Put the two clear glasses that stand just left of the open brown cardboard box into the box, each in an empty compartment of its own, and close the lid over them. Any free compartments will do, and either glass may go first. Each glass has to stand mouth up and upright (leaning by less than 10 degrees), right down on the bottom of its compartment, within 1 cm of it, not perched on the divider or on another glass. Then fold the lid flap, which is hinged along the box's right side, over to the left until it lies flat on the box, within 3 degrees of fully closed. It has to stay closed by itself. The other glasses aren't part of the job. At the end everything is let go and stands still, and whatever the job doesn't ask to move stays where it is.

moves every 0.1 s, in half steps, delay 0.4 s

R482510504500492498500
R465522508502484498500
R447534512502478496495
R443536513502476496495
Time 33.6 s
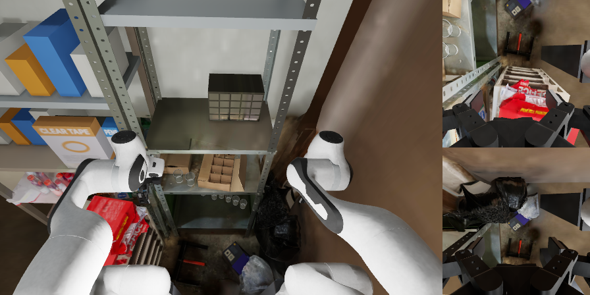C549 R584703366500600499498499400085e584618248 L429702362501600500501500400085e431619243

R441534513502476496494
R439534513504476498500
R441536513502476498500
R443536513502476496500
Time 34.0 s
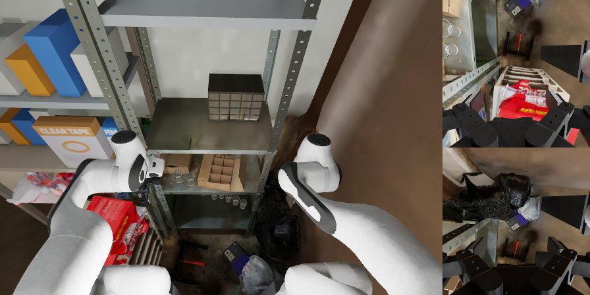C549 R576707367503600500511500401082e584617250 L429702362501600500501500400085e431619243

R442534517502476496495
R442532517504476496495
R442530517505476493494
R442530519505476493500
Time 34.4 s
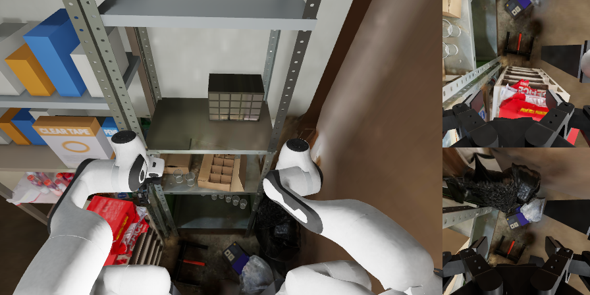C549 R564714369505600502529500404077e585615256 L429702362501600500501500400085e431619243

R442530519505478493495
R442530521505478493500
R440528521507478493495
R440528521507478493500
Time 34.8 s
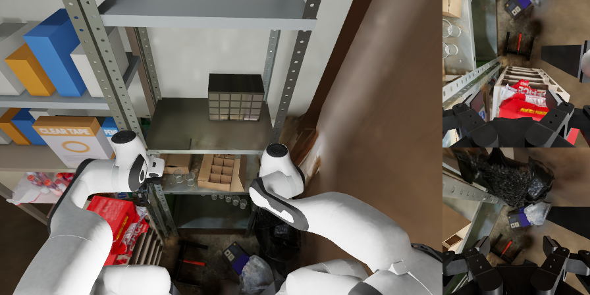C549 R551721372508599506546501411071e583613265 L429702362501600500501500400085e431619243

R442526523509478491495
R441526525509478491500
R439526525511478493495
R441526525511480493500
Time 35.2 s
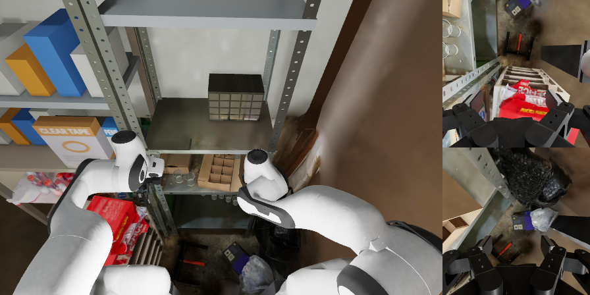C549 R539727376511599512561503421065e580611274 L429702362501600500501500400085e431619243

R443526527513480490495
R441524527511478491500
R439524529511478493495
R441524529513480492500
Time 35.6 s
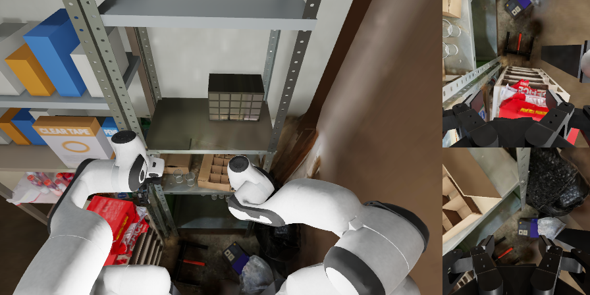C549 R526733380514597521574504433059e575611285 L429702362501600500501500400085e431619243

R441524527513480490495
R439524527513480490500
R439522529513478492495
R437522530513478494500
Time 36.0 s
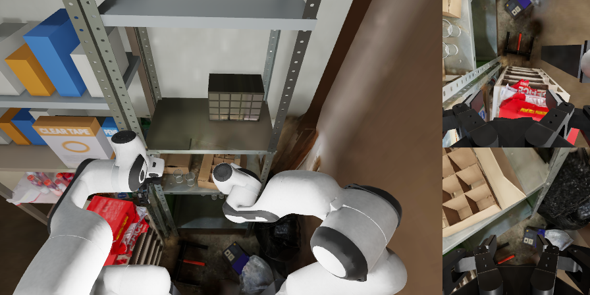C549 R514738385516594531584504446053e571613296 L429702362501600500501500400085e431619243

R439520527513478494500
R437518530515478494500
R437516532518476496495
R437516533518476498495
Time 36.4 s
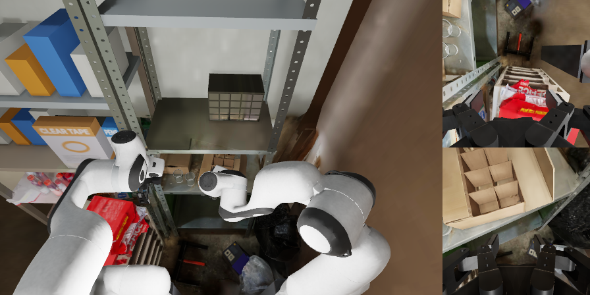C549 R501742390515589542592503461047e566617308 L429702362501600500501500400085e431619243

R439514533516474500494
R437514533516474500500
R437512533518474502500
R436510536518472502500
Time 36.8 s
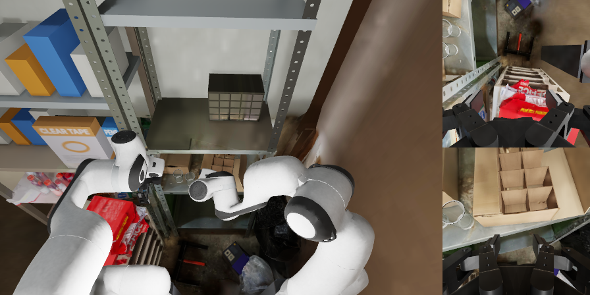C549 R488746396509584554598503479043e561622317 L429702362501600500501500400085e431619243

R435508534518472502500
R436506536519472504500
R433508534519472504494
R435508534517470504494
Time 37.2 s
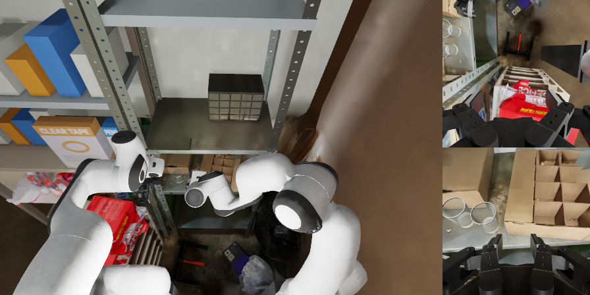C549 R475748402498577564600504499039e556627323 L429702362501600500501500400085e431619243

R438508537517470504494
R436506536517470506500
R439508531517474504500
R446506524515478504500
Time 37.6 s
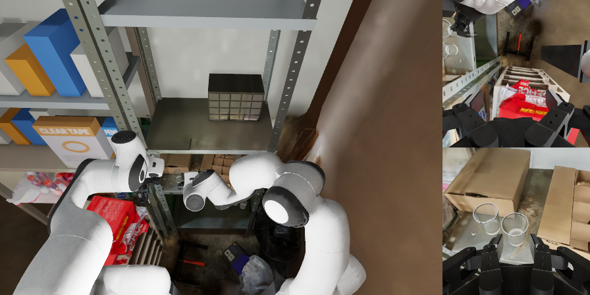C549 R462750408482568571598504521035e551633329 L429702362501600500501500400085e431619243

R458504521510482503500
R477502513506490503500
R483502512504492502500
R481502508506492501500
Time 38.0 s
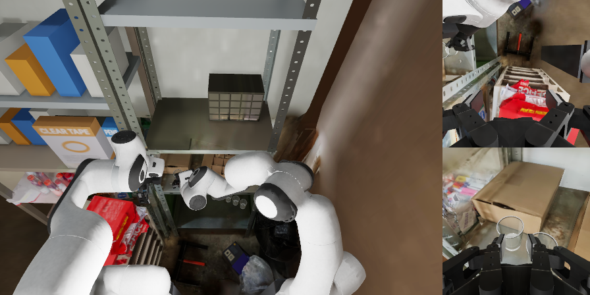C549 R450751414466559574591503540031e548641335 L429702362501600500501500400085e431619243

R477502511504492502500
R481504510504492502500
R485502508504492502500
R485500508504494502500
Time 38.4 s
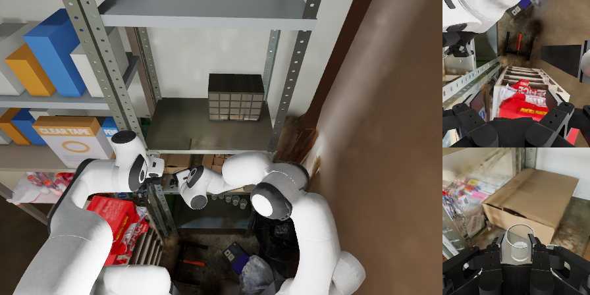C549 R445751417459554573588501548031e546644337 L429702362501600500501500400085e431619243

R485502508502494502500
R485502508504494502500
R491502505
hold
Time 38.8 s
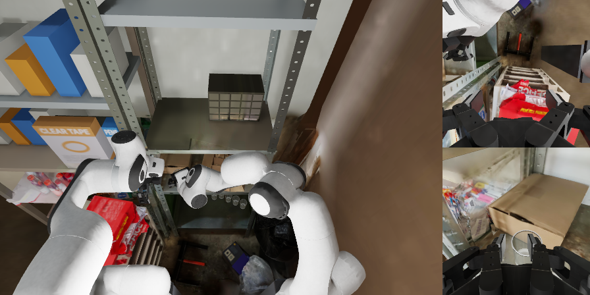C549 R441752419455552573585500553031e545647339 L429702362501600500501500400085e431619243

hold
hold
hold
hold
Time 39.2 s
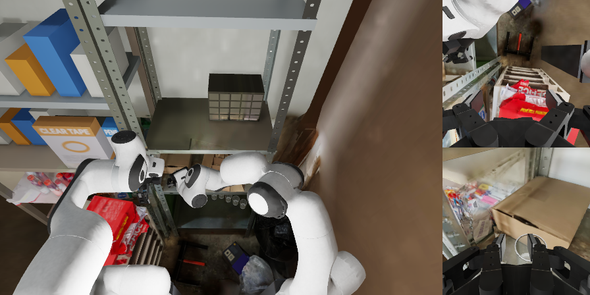C549 R439752419452550572583499555031e544649340 L429702362501600500501500400085e431619243

hold
R497512506
R495522513
R493524513
R495516509
R495510507
R495512507
R495516507
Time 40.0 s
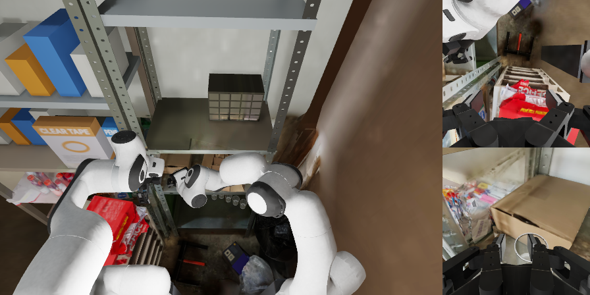C549 R439755421453550573584500555031e544651341 L429702362501600500501500400085e431619243

R495512507500502500500
R495510507
R494508503
R498506500500500498469
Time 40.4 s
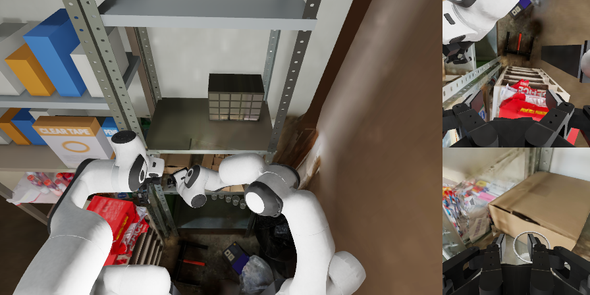C549 R438758423452550573584500555031e543654343 L429702362501600500501500400085e431619243

R498502500500500498469
R500500502500500500472
R500500500500500500482
R500502500500500500491
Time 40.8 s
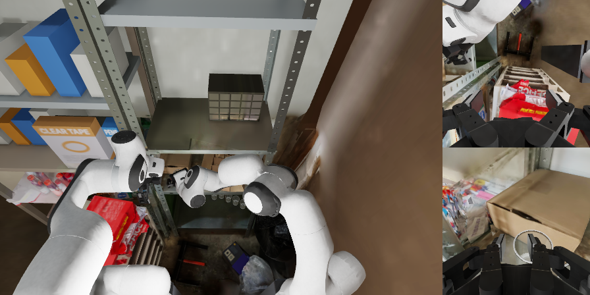C549 R437760423453550573584500554029e542657343 L429702362501600501501500400085e431619243

R500502500500500500494
R500502500500500500494
R502474498502504502494
R502444496506508503494
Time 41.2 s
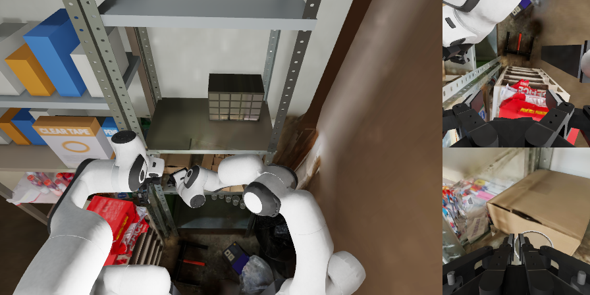C549 R437760424453550573584500554006e542657343 L429702362501600501501500400085e431619243

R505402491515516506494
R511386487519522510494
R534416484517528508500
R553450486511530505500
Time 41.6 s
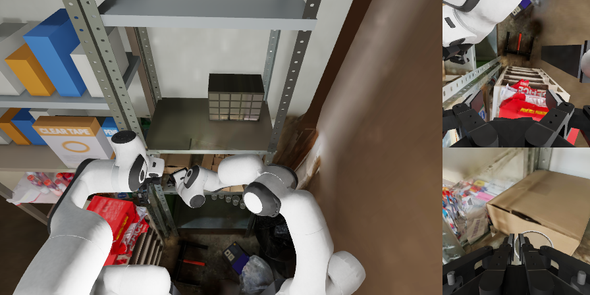C549 R437757424454549574585500553006e542655342 L429702362501600501501500400085e431619243

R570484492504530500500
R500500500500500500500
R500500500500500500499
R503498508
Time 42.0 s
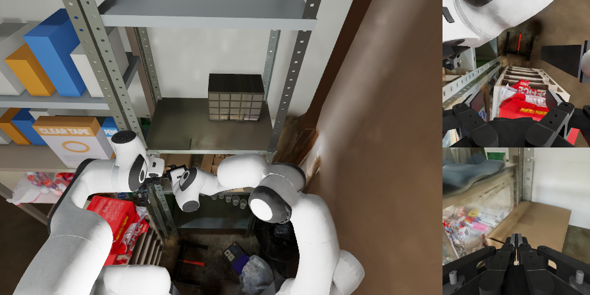C549 R441738422464537586592500538001e544643334 L429702362501600501501500400085e431619243

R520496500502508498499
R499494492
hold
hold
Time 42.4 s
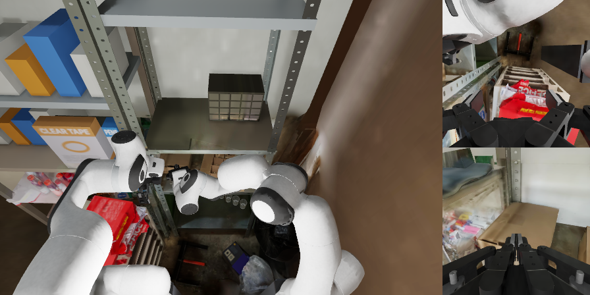C549 R445738422470536588595501532001e544641332 L429702362501600501501500400085e431619243

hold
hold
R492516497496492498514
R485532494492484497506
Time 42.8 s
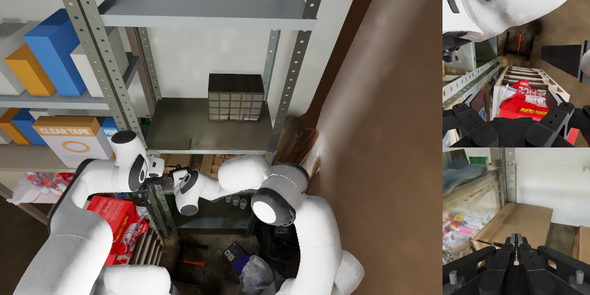C549 R446737422472536589595500530001e545640332 L429702362501600501501500400085e431619243

R481544494489478495513
R484538498489480495505
R483530496492482497507
R488514497496490498500
R492514497496492498510
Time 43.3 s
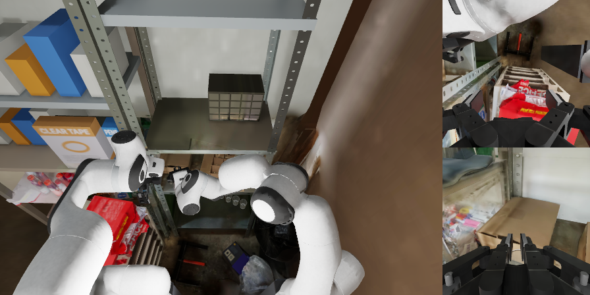C549 R444741420466540585593499537011e545641333 L429702362501600501501500400085e431619243

R491516495496490498510
R492518497496490498508
R494516501496492498500
R492512497496492498500
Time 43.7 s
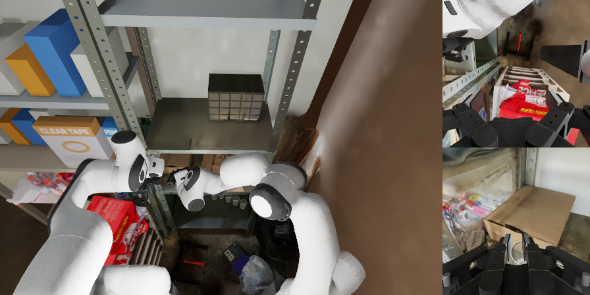C549 R442747420459545579589499546018e545645337 L429702362501600501501500400085e431619243

R492512497496492498500
R494516499498494498500
R496510498
R496502498
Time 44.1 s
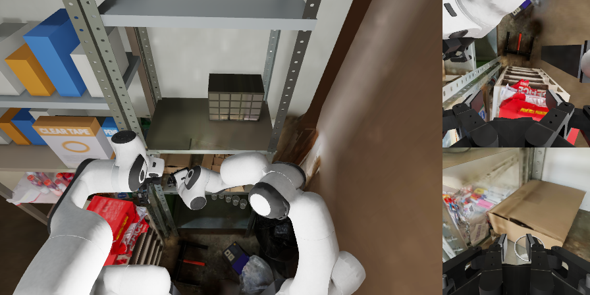C549 R441750419455549575586500552027e545647338 L429702362501600501501500400085e431619243

hold
hold
hold
hold
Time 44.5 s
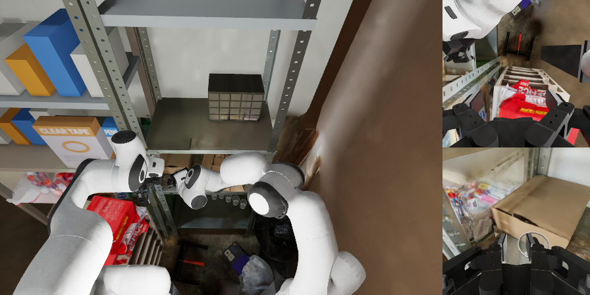C549 R440752419453550573584500554027e545649340 L429702362501600501501500400085e431619243

R497512506
R495520513
R493522513
R495516511
R495510509500502500500
R495514509
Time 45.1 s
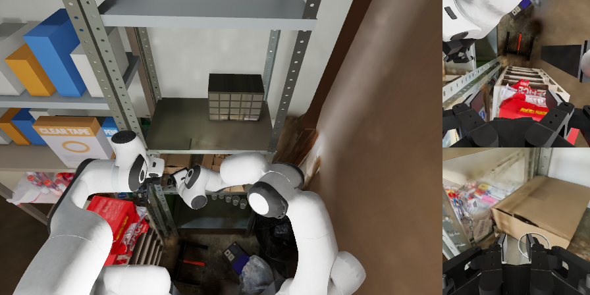C549 R439753419453550573584499554027e545649340 L429702362501600501501500400085e431619243

R495516509
R497514508
R497512508
R497510506500500500473
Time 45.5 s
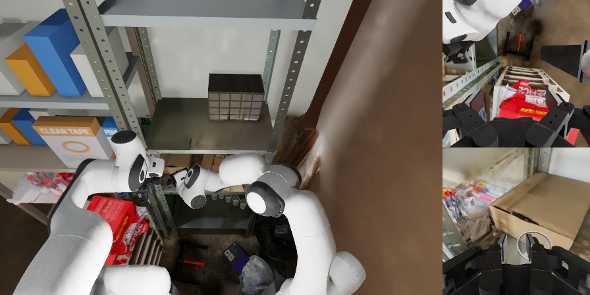C549 R439756421454550573584500554027e544653342 L429702362501600501501500400085e431619243

R496506502500500500473
R498500502500500500476
R498500500500500500485
R500502500500500500494
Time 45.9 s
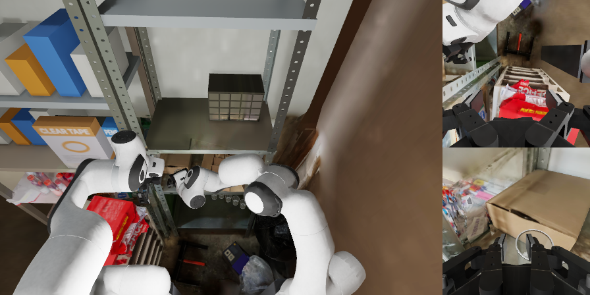C549 R438759423454550573585500553026e543655343 L429702362501600501501500400085e431619243

R500502500500500500494
R500472498502504502494
R502444496506508503494
R505402487515516506494
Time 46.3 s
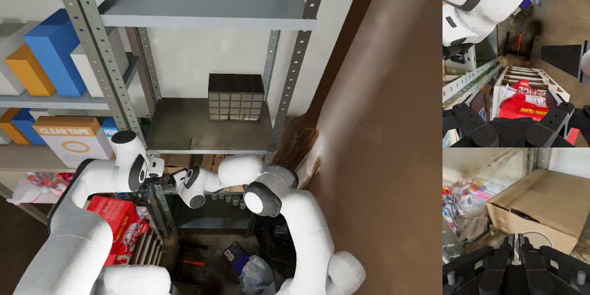C549 R438759423454550573585500553006e543655343 L429702362501600501501500400085e431619243

R508390481519522510494
R530416480517526508494
R549448484511528505494
R570482494504530502494
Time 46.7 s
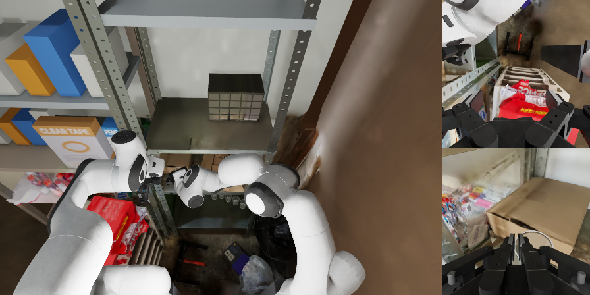C549 R438751423456546577587500550006e543651340 L429702362501600501501500400085e431619243

R572492494502528500494
R572500492500526500494
R573500491500526500494
R572498494500526498494
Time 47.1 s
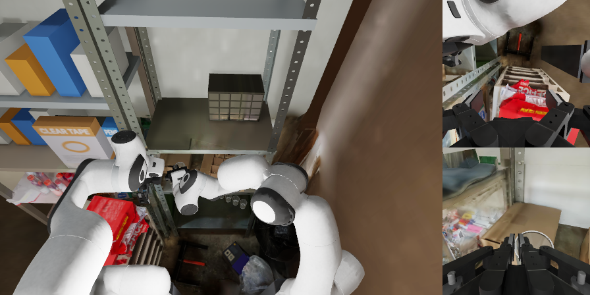C549 R444736420469536588595500533006e545640331 L429702362501600501501500400085e431619243

R572498494500528498494
R572498494500528500494
R572498492502526500494
R572498492502526500494
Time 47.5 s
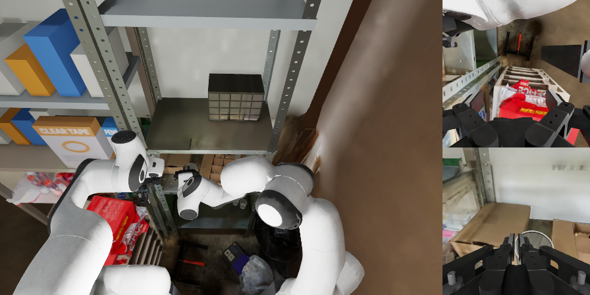C549 R459736419487536592599500514006e547635328 L429702362501600501501500400085e431619243

R573500491500528500494
R572500492500528498494
R572498492500526498494
R566498492500524500494
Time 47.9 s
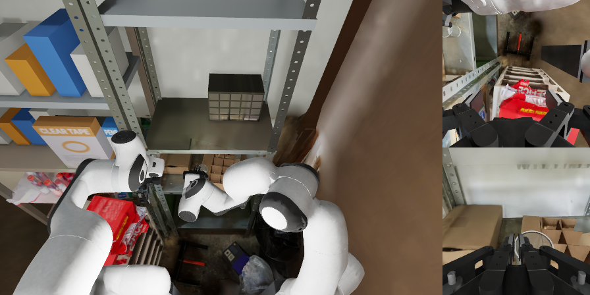C549 R474736419505536593600500494006e548632325 L429702362501600501501500400085e431619243

R554498494500520500494
R544498495500516500494
R524500497500508500494
R522498497500506500494
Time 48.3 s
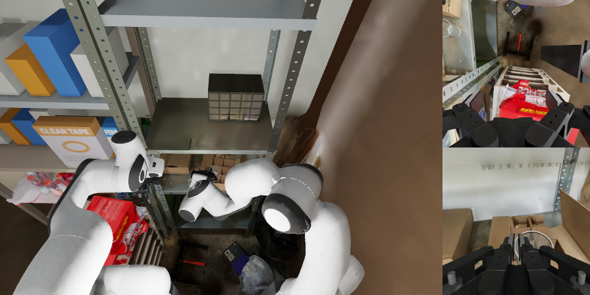C549 R489737417524536590597500475006e550630324 L429702362501600501501500400085e431619243

R522498497500508500494
R526498497500510500494
R520498496500508500494
R518498496500506498494
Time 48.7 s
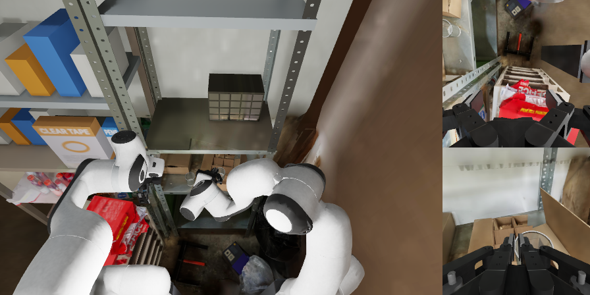C549 R496737417532536588594500466005e550629323 L429702362501600501501500400085e431619243

R518498498500506498494
R516498498
R516498498500506500494
R510498497
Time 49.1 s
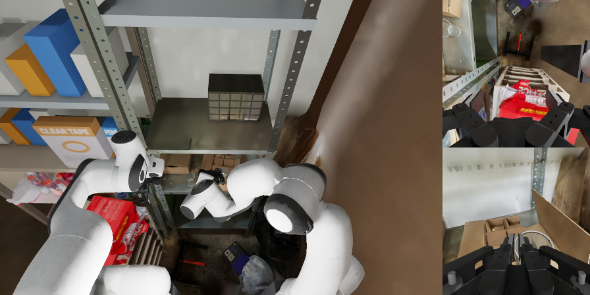C549 R500737417537536586592500460005e551629323 L429702362501600501501500400085e431619243

R506498497
hold
hold
R500514502498500500494
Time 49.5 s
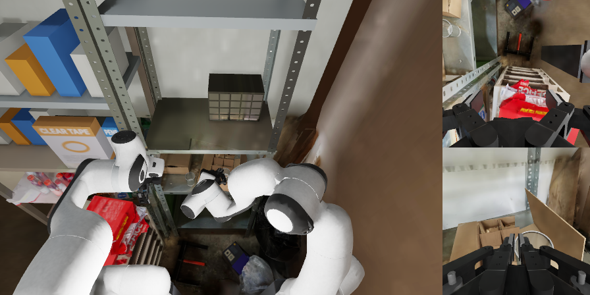C549 R503737416540536584590500457005e551629323 L429702362501600501501500400085e431619243

R500530504494500503494
R501544508491500505494
R501544512491500505494
R501540512489500505494
R501540510489498505494
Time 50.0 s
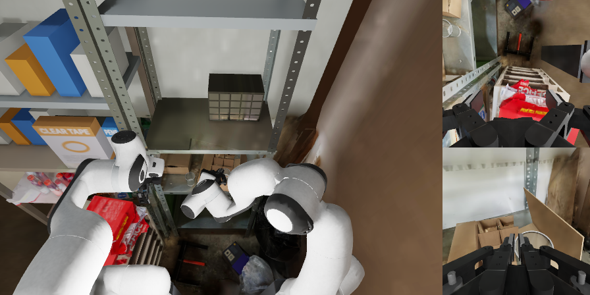C549 R503739416540537584590500457005e551629323 L429702362501600501501500400085e431619243

R503524508492500503494
R503520506496500502494
R498520502496500502494
R498524502
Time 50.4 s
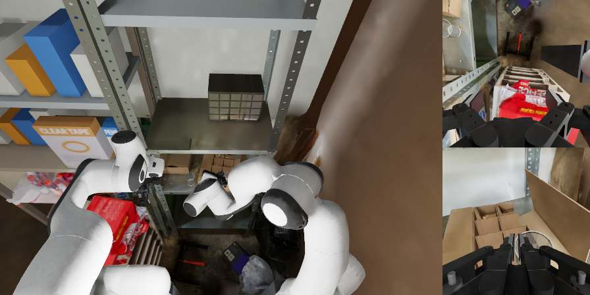C549 R504748418539545581590500457005e550632327 L429702362501600501501500400085e431619243

R500516504
R498510504498498500494
R500512502
R500514504
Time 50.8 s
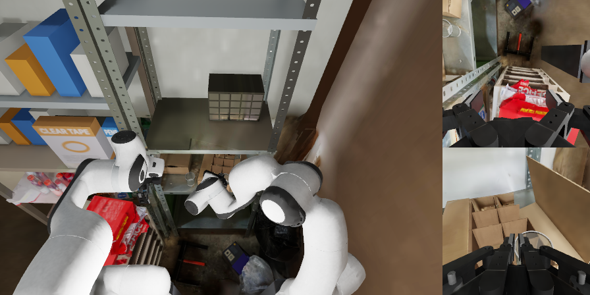C549 R504752418538548579590500456005e551634329 L429702362501600501501500400085e431619243

R500516504
R498514502
R500508502
hold
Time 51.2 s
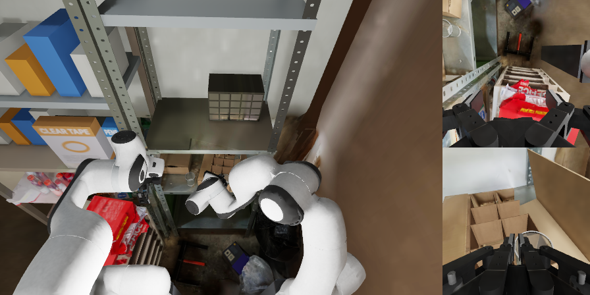C549 R504755419538550578590500457005e550635331 L429702362501600501501500400085e431619243

hold
hold
R502498500500500500514
R506496497500500500512
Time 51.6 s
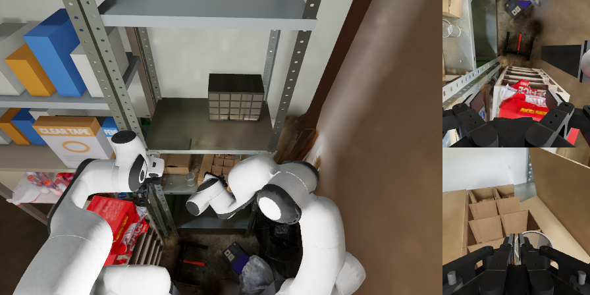C549 R504757419537550578590500457005e550637332 L429702362501600501501500400085e431619243

R506498497500500500512
R505500495
hold
hold
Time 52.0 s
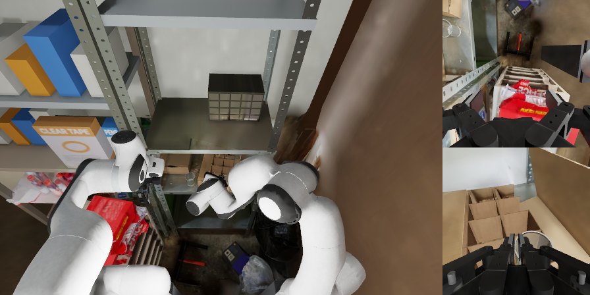C549 R504757419537550578590500457010e550637332 L429702362501600501501500400085e431619243

hold
R500474496
R499448490
R472448485494494503500
R450472482492490503500
R434500488490488503500
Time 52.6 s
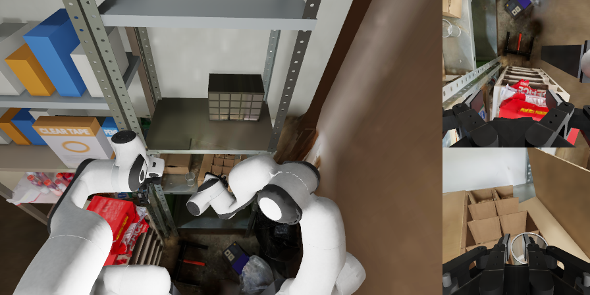C549 R505756419537549578590500457018e550635331 L429702362501600501501500400085e431619243

R433506492492488501500
R429506494492484501500
R431506494492484501500
R429506498492482503500
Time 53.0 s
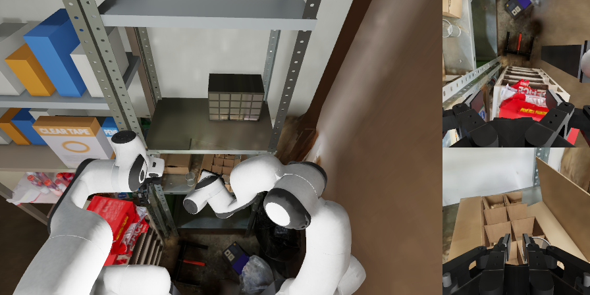C549 R498748416532552579593500462018e552631327 L429702362501600501501500400085e431619243

R430506502494482503500
R430510504496478500500
R430512504496476500500
R434510506496478500507
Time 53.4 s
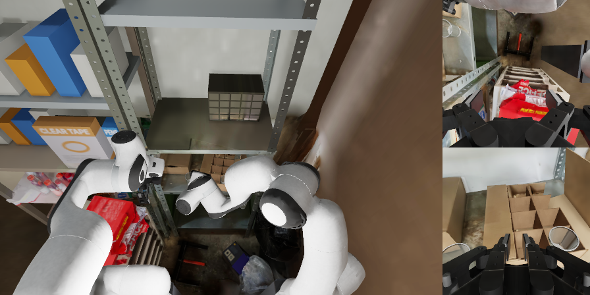C549 R483749414522557579596500473018e549634328 L429702362501600501501500400085e431619243

R445506508498482500507
R455506507498484500500
R474504503498490500500
R482504504498492500500
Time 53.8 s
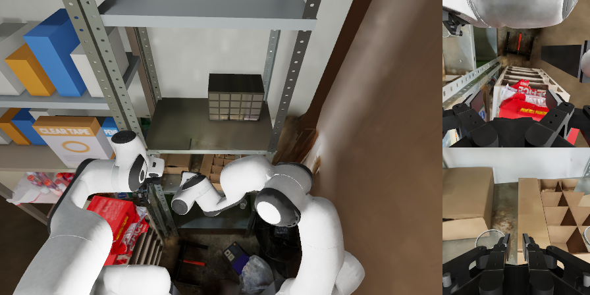C549 R469751414509560580599500489019e546637330 L429702362501600501501500400085e431619243

R480502504500492500500
R476504503500492500500
R480504504500494500500
R482504502498494500500
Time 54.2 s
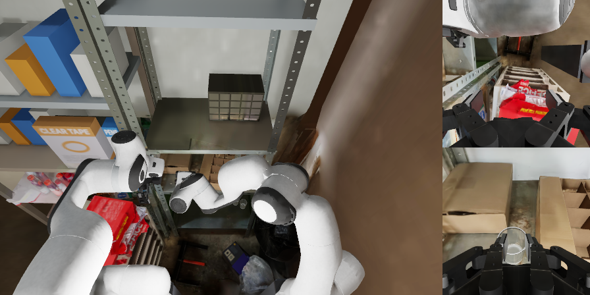C549 R461752415501561579600500499025e545640332 L429702362501600501501500400085e431619243

R484502504498494500500
R484504504500494500500
R484504504500494500500
R490504501
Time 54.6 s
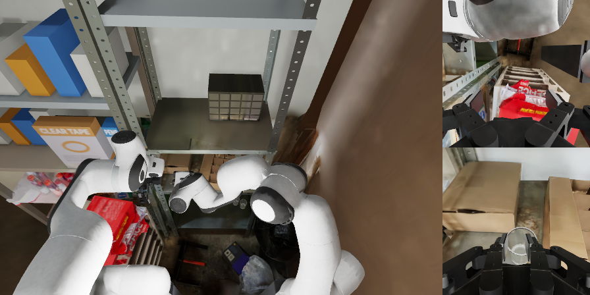C549 R457752416497561579600500504025e544642333 L429702362501600501501500400085e431619243

R494500503
hold
hold
hold
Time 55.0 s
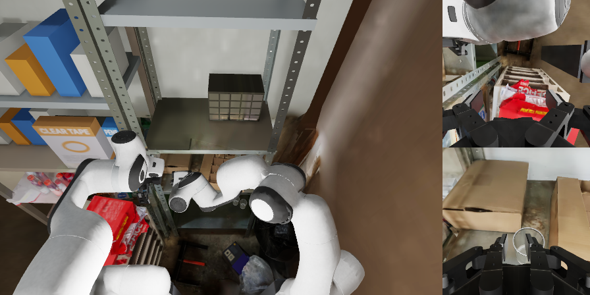C549 R455753416494561579600500507025e544643334 L429702362501600501501500400085e431619243

hold
R499512506
R497522512
R497522512
R497514510
R497508508
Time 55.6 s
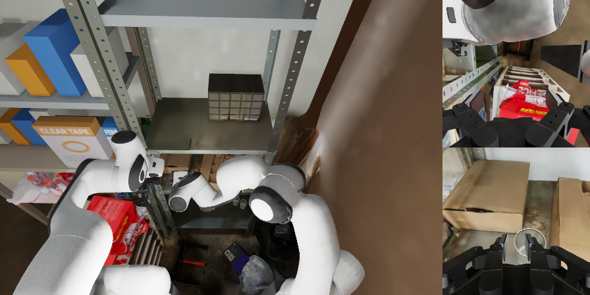C549 R454753416494561579600500508025e544643334 L429702362501600501501500400085e431619243

R499512508
R499516508
R499512508
R497508508
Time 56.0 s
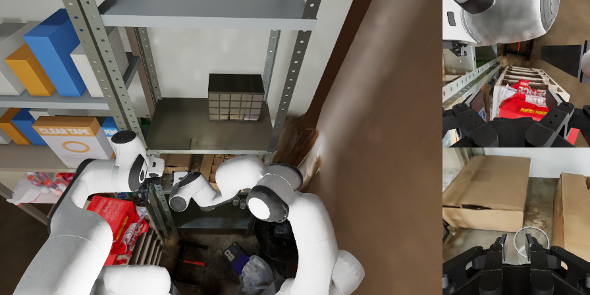C549 R454756418494562578600500508025e543646336 L429702362501600501501500400085e431619243

R497506506500500500475
R498504504500500500475
R498500502500500500478
R500500500500500500488
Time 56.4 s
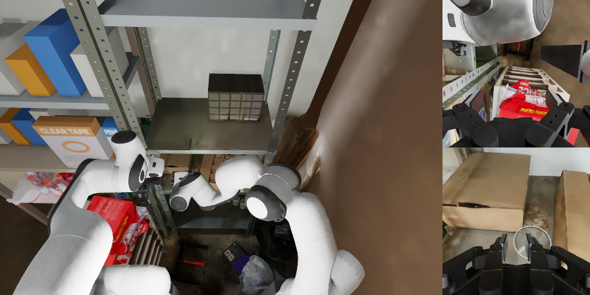C549 R454759420494562578600500508025e542648337 L429702362501600501501500400085e431619243

R500500500500500500494
R500500500500500500494
R500476498504502500494
R499450494506502499494
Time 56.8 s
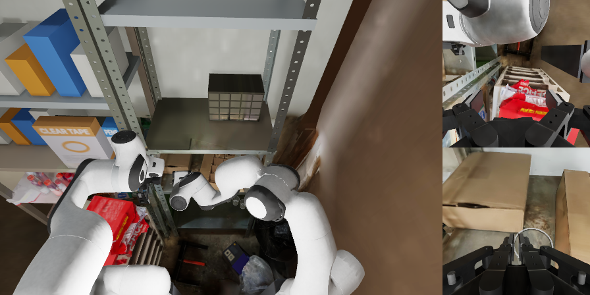C549 R454760421494562578600500508006e542649338 L429702362501600501501500400085e431619243

R496414486514506500494
R498398480520508502494
R506414481520510500494
R512434482514510500494
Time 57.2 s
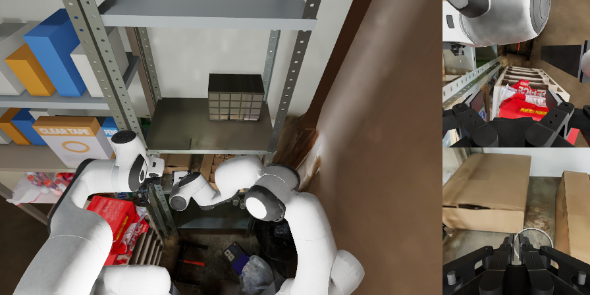C549 R453757421494561579600500507006e542648336 L429702362501600501501500400085e431619243

R540470495506514499494
R558488499502518500494
R572502500500520500494
R568500500502518500494
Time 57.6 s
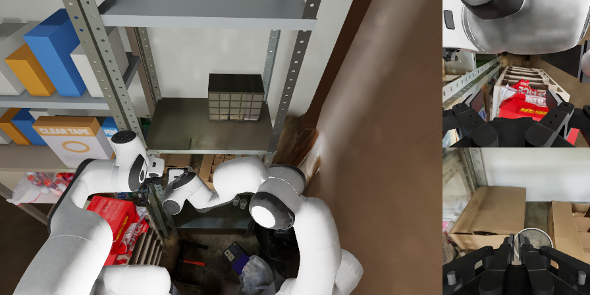C549 R453739418498550586600500502006e543639329 L429702362501600501501500400085e431619243

R566498498502518500494
R566500498500518500494
R562498499500518500494
R552496500500514500494
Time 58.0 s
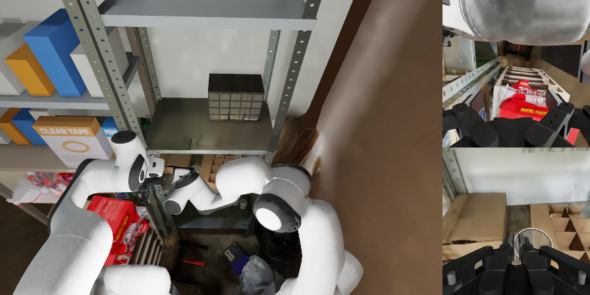C549 R464737418510549587599500489006e545635326 L429702362501600501501500400085e431619243

R540498497500512500494
R522500497500506500494
R520498500502506500494
R522498499
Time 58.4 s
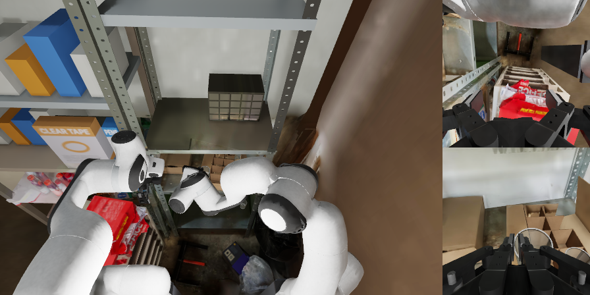C549 R477737418520549585597500477006e547632324 L429702362501600501501500400085e431619243

R524498499500506500494
R520496498
R516496500500506500494
R518498498
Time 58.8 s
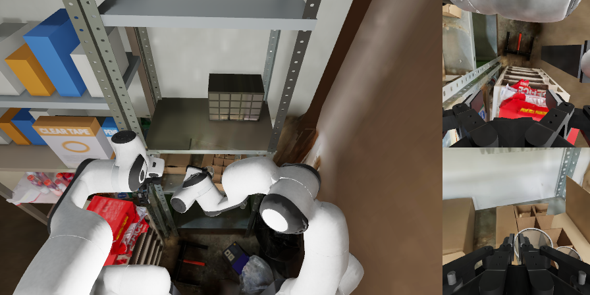C549 R482738418525549584596500472006e548631324 L429702362501600501501500400085e431619243

R518498500502504500494
R514498498502504500494
R508498501
hold
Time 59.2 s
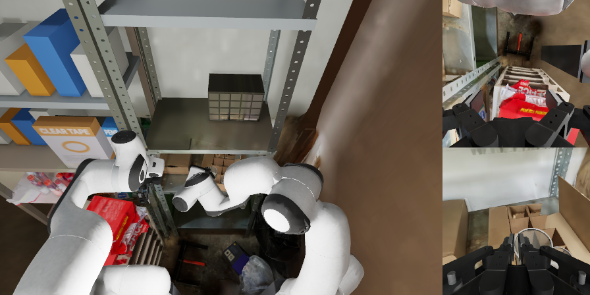C549 R486737418528549583595500468006e549630323 L429702362501600501501500400085e431619243

hold
hold
R500518500496500500494
R502538502492500503494
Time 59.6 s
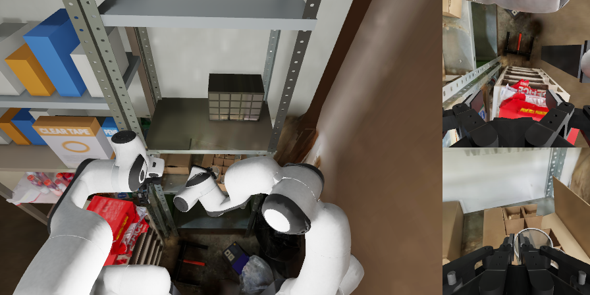C549 R488738418529548582594500466006e550630323 L429702362501600501501500400085e431619243

R503552508489500505494
R506548513487500506494
R501528510490498503494
R501522506492500503494
R500524504494500503494
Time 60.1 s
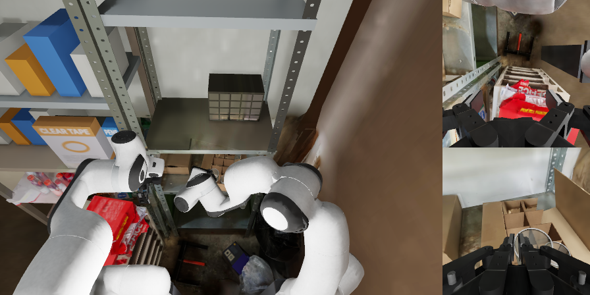C549 R488743417529552580594500466006e549632325 L429702362501600501501500400085e431619243

R503530506492500503494
R503522506494500501494
R500512504
R498510500
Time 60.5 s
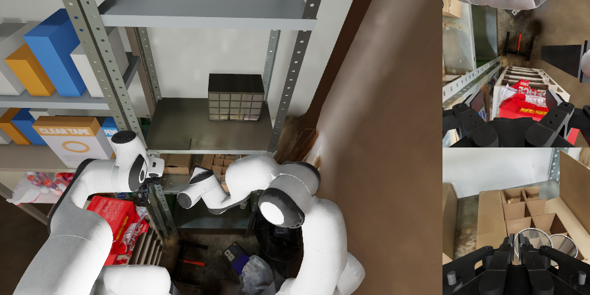C549 R489749419527558577594500466006e549634329 L429702362501600501501500400085e431619243

R500516500498500500494
R500514502
R500514502
R500512502
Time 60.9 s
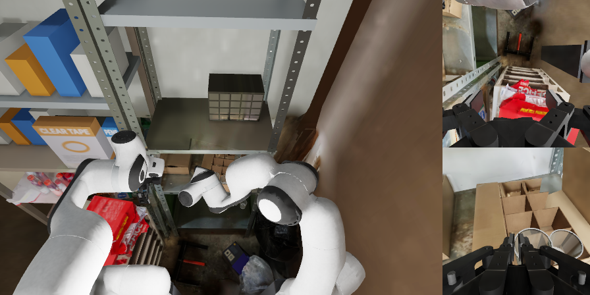C549 R489753420527560575594500466006e549636331 L429702362501600501501500400085e431619243

R498508502
hold
hold
hold
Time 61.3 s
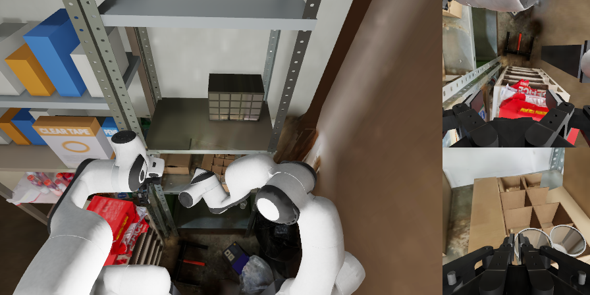C549 R489756420527561574594499466006e548638332 L429702362501600501501500400085e431619243

hold
R504498500498500502514
R508498497498500502512
R510498497500500500511
R504500496
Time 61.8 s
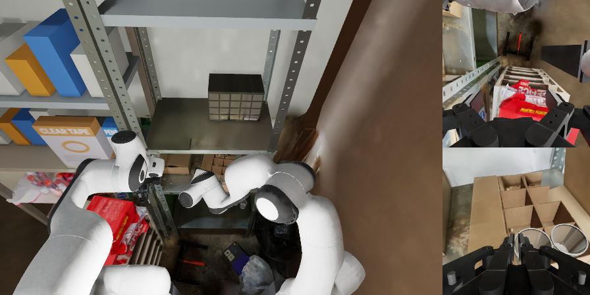C549 R489757420527561574594500466006e548638332 L429702362501600501501500400085e431619243

hold
hold
hold
hold
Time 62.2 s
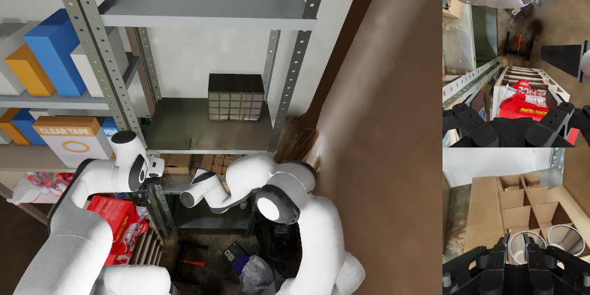C549 R490757420527561574594500466018e549637332 L429702362501600501501500400085e431619243

R503476494
R505450487
R523444471504498498517
R540460461510496497517
R553484454513496494531
R551484458514496496522
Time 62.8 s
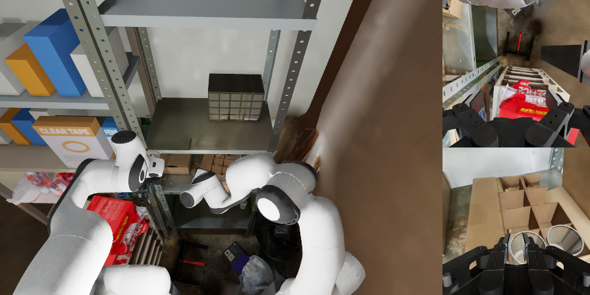C549 R490754419527561575594500466017e549636331 L429702362501600501501500400085e431619243

R550480460514496496531
R550480460514494496523
R550480464514496496528
R543478471512498497519
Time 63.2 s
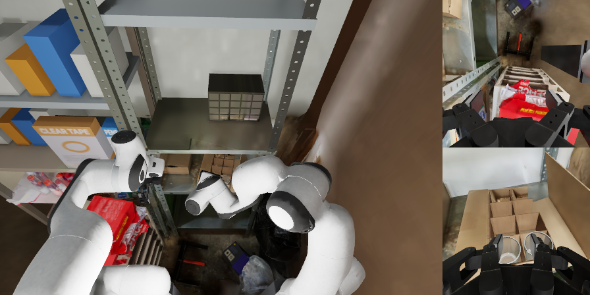C549 R498747412527555579595500468042e554628323 L429702362501600501501500400085e431619243

R530482482508498497511
R536468494
R551452504
R539462504
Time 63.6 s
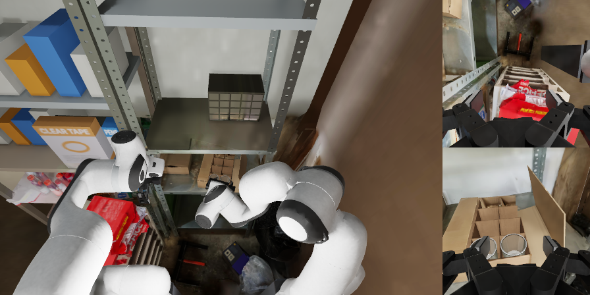C549 R508743404526547585596500471076e557622315 L429702362501600501501500400085e431619243

R512488501
R492510497
R496502502
R498496502
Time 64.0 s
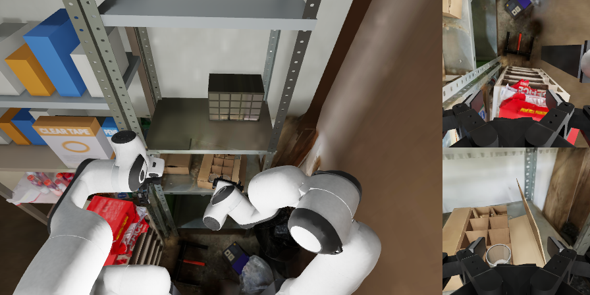C549 R517736403526544586596500471083e562618308 L429702362501600501501500400085e431619243

hold
hold
hold
R504502520502500500500
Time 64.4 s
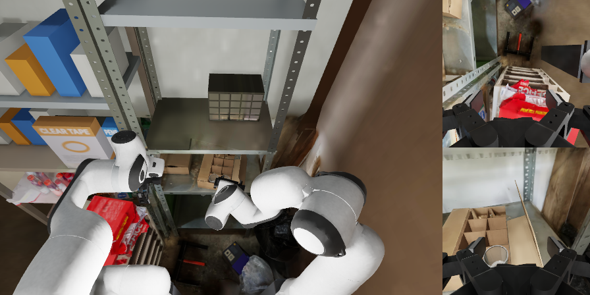C549 R517736403526544586596500471083e563617307 L429702362501600501501500400085e431619243

R511506541
R511510559504500500500
R503512562
R476506537
R457502515
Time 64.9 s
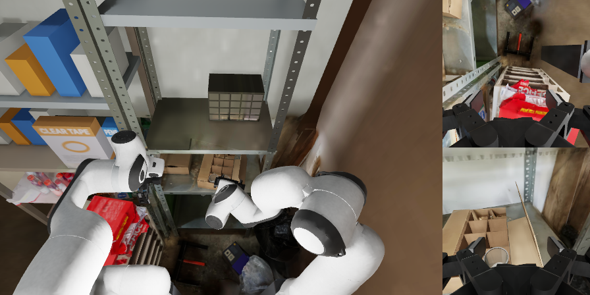C549 R518736405526544586596500472083e563618308 L429702362501600501501500400085e431619243

R442498503
R440498505
R439504511498502500500
R437508511494502501500
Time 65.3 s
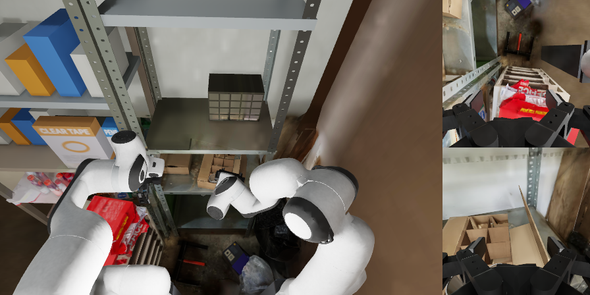C549 R516737415525543587596500472083e561621315 L429702362501600501501500400085e431619243

R435512512492500501500
R437516511490500501500
R439526511490502503500
R441530511490502503500
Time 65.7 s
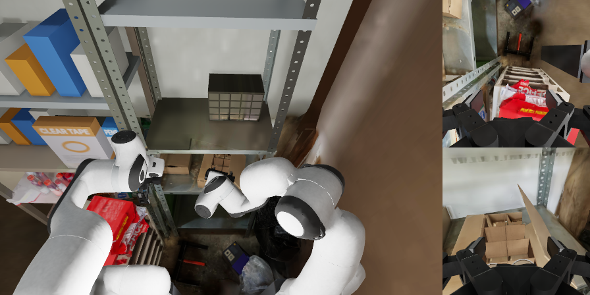C549 R504737417525543587596500472083e557624319 L429702362501600501501500400085e431619243

R443536509490500501500
R449536508490502501500
R468524506494502501500
R474522505496500500500
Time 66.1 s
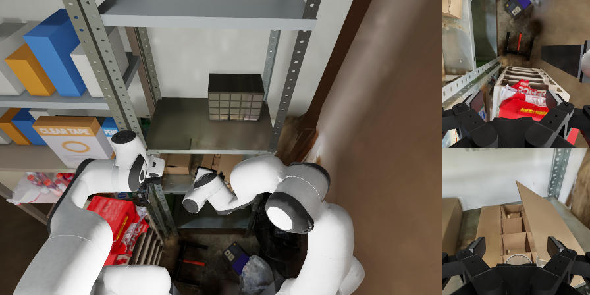C549 R491741419524549584596500472083e552630324 L429702362501600501501500400085e431619243

R480522502496500500500
R476528503494500503500
R480522504
R484516502496500500500
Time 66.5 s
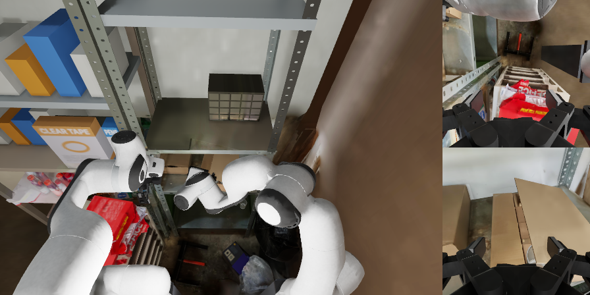C549 R482748421524554581596500472083e547636329 L429702362501600501501500400085e431619243

R488512499
R488514499
R492514499498502500500
R490512501
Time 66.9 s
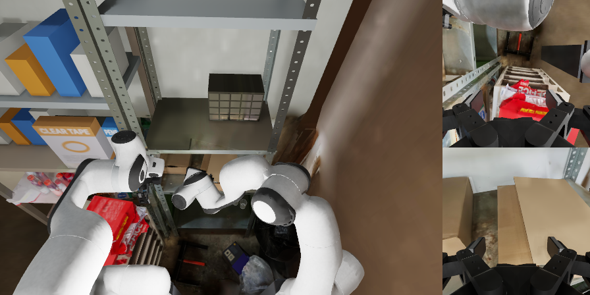C549 R478752421523557579596500472083e545640332 L429702362501600501501500400085e431619243

R490512501498502500500
R494508501
R498504498
hold
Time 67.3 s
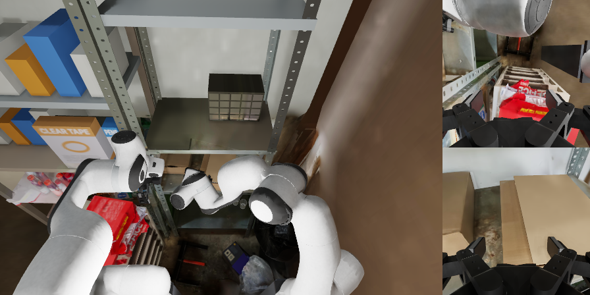C549 R476755421523558578596500472083e544642333 L429702362501600501501500400085e431619243

hold
hold
R501482488
R504462479
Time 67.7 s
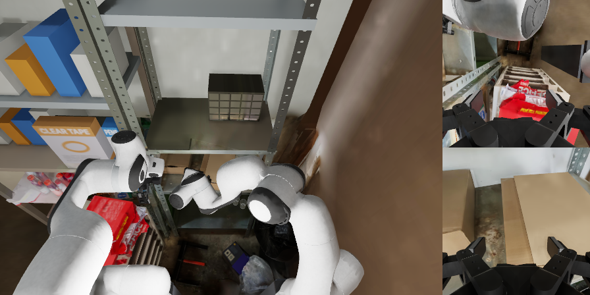C549 R476756422523558578596500472083e543643333 L429702362501600501501500400085e431619243

R523440457
R541436441
R551444434
R545446440
R524470467
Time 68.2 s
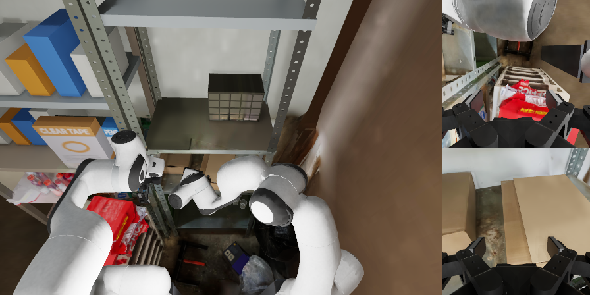C549 R476751419523559578596500471083e545639330 L429702362501600501501500400085e431619243

R509492489
R498508504
R500504504
R500496502
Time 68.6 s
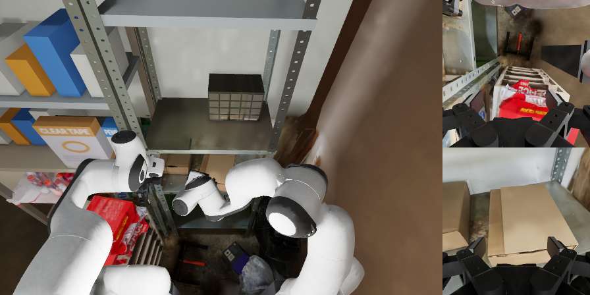C549 R484739407523558578596500471083e551628321 L429702362501600501501500400085e431619243

hold
hold
hold
hold
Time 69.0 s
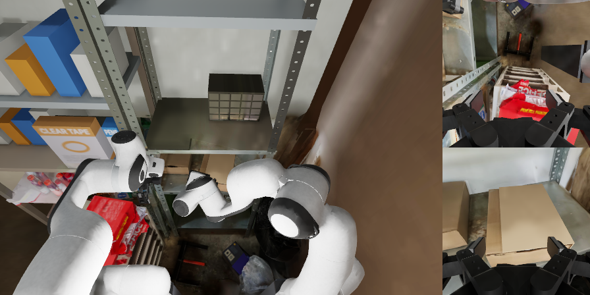C549 R484739407523559578596500471083e552627319 L429702362501600501501500400085e431619243

hold
hold
hold
hold
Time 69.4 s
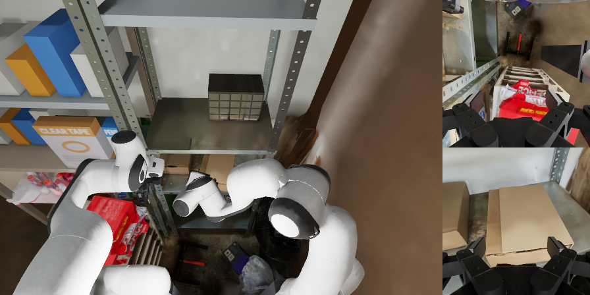C549 R484739407523558578596500471083e552627319 L429702362501600501501500400085e431619243

hold
hold
hold
hold
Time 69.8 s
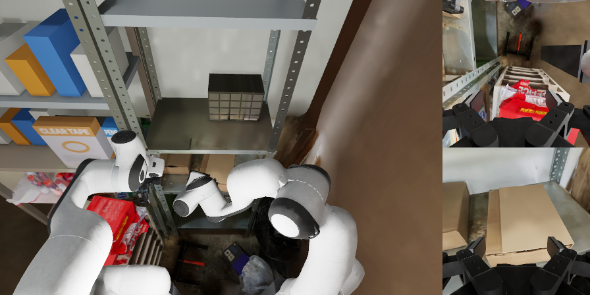C549 R484740407523558578596500471083e552627319 L429702362501600501501500400085e431619243

hold
hold
hold
hold
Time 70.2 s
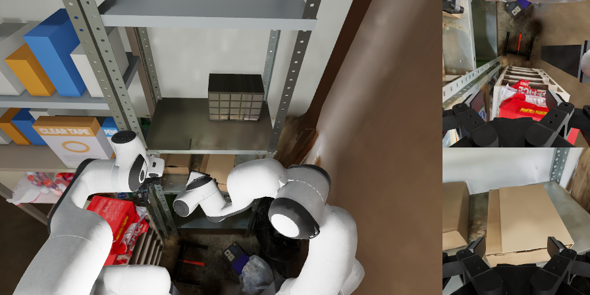C549 R484740407523558578596500471083e552627319 L429702362501600501501500400085e431619243

done
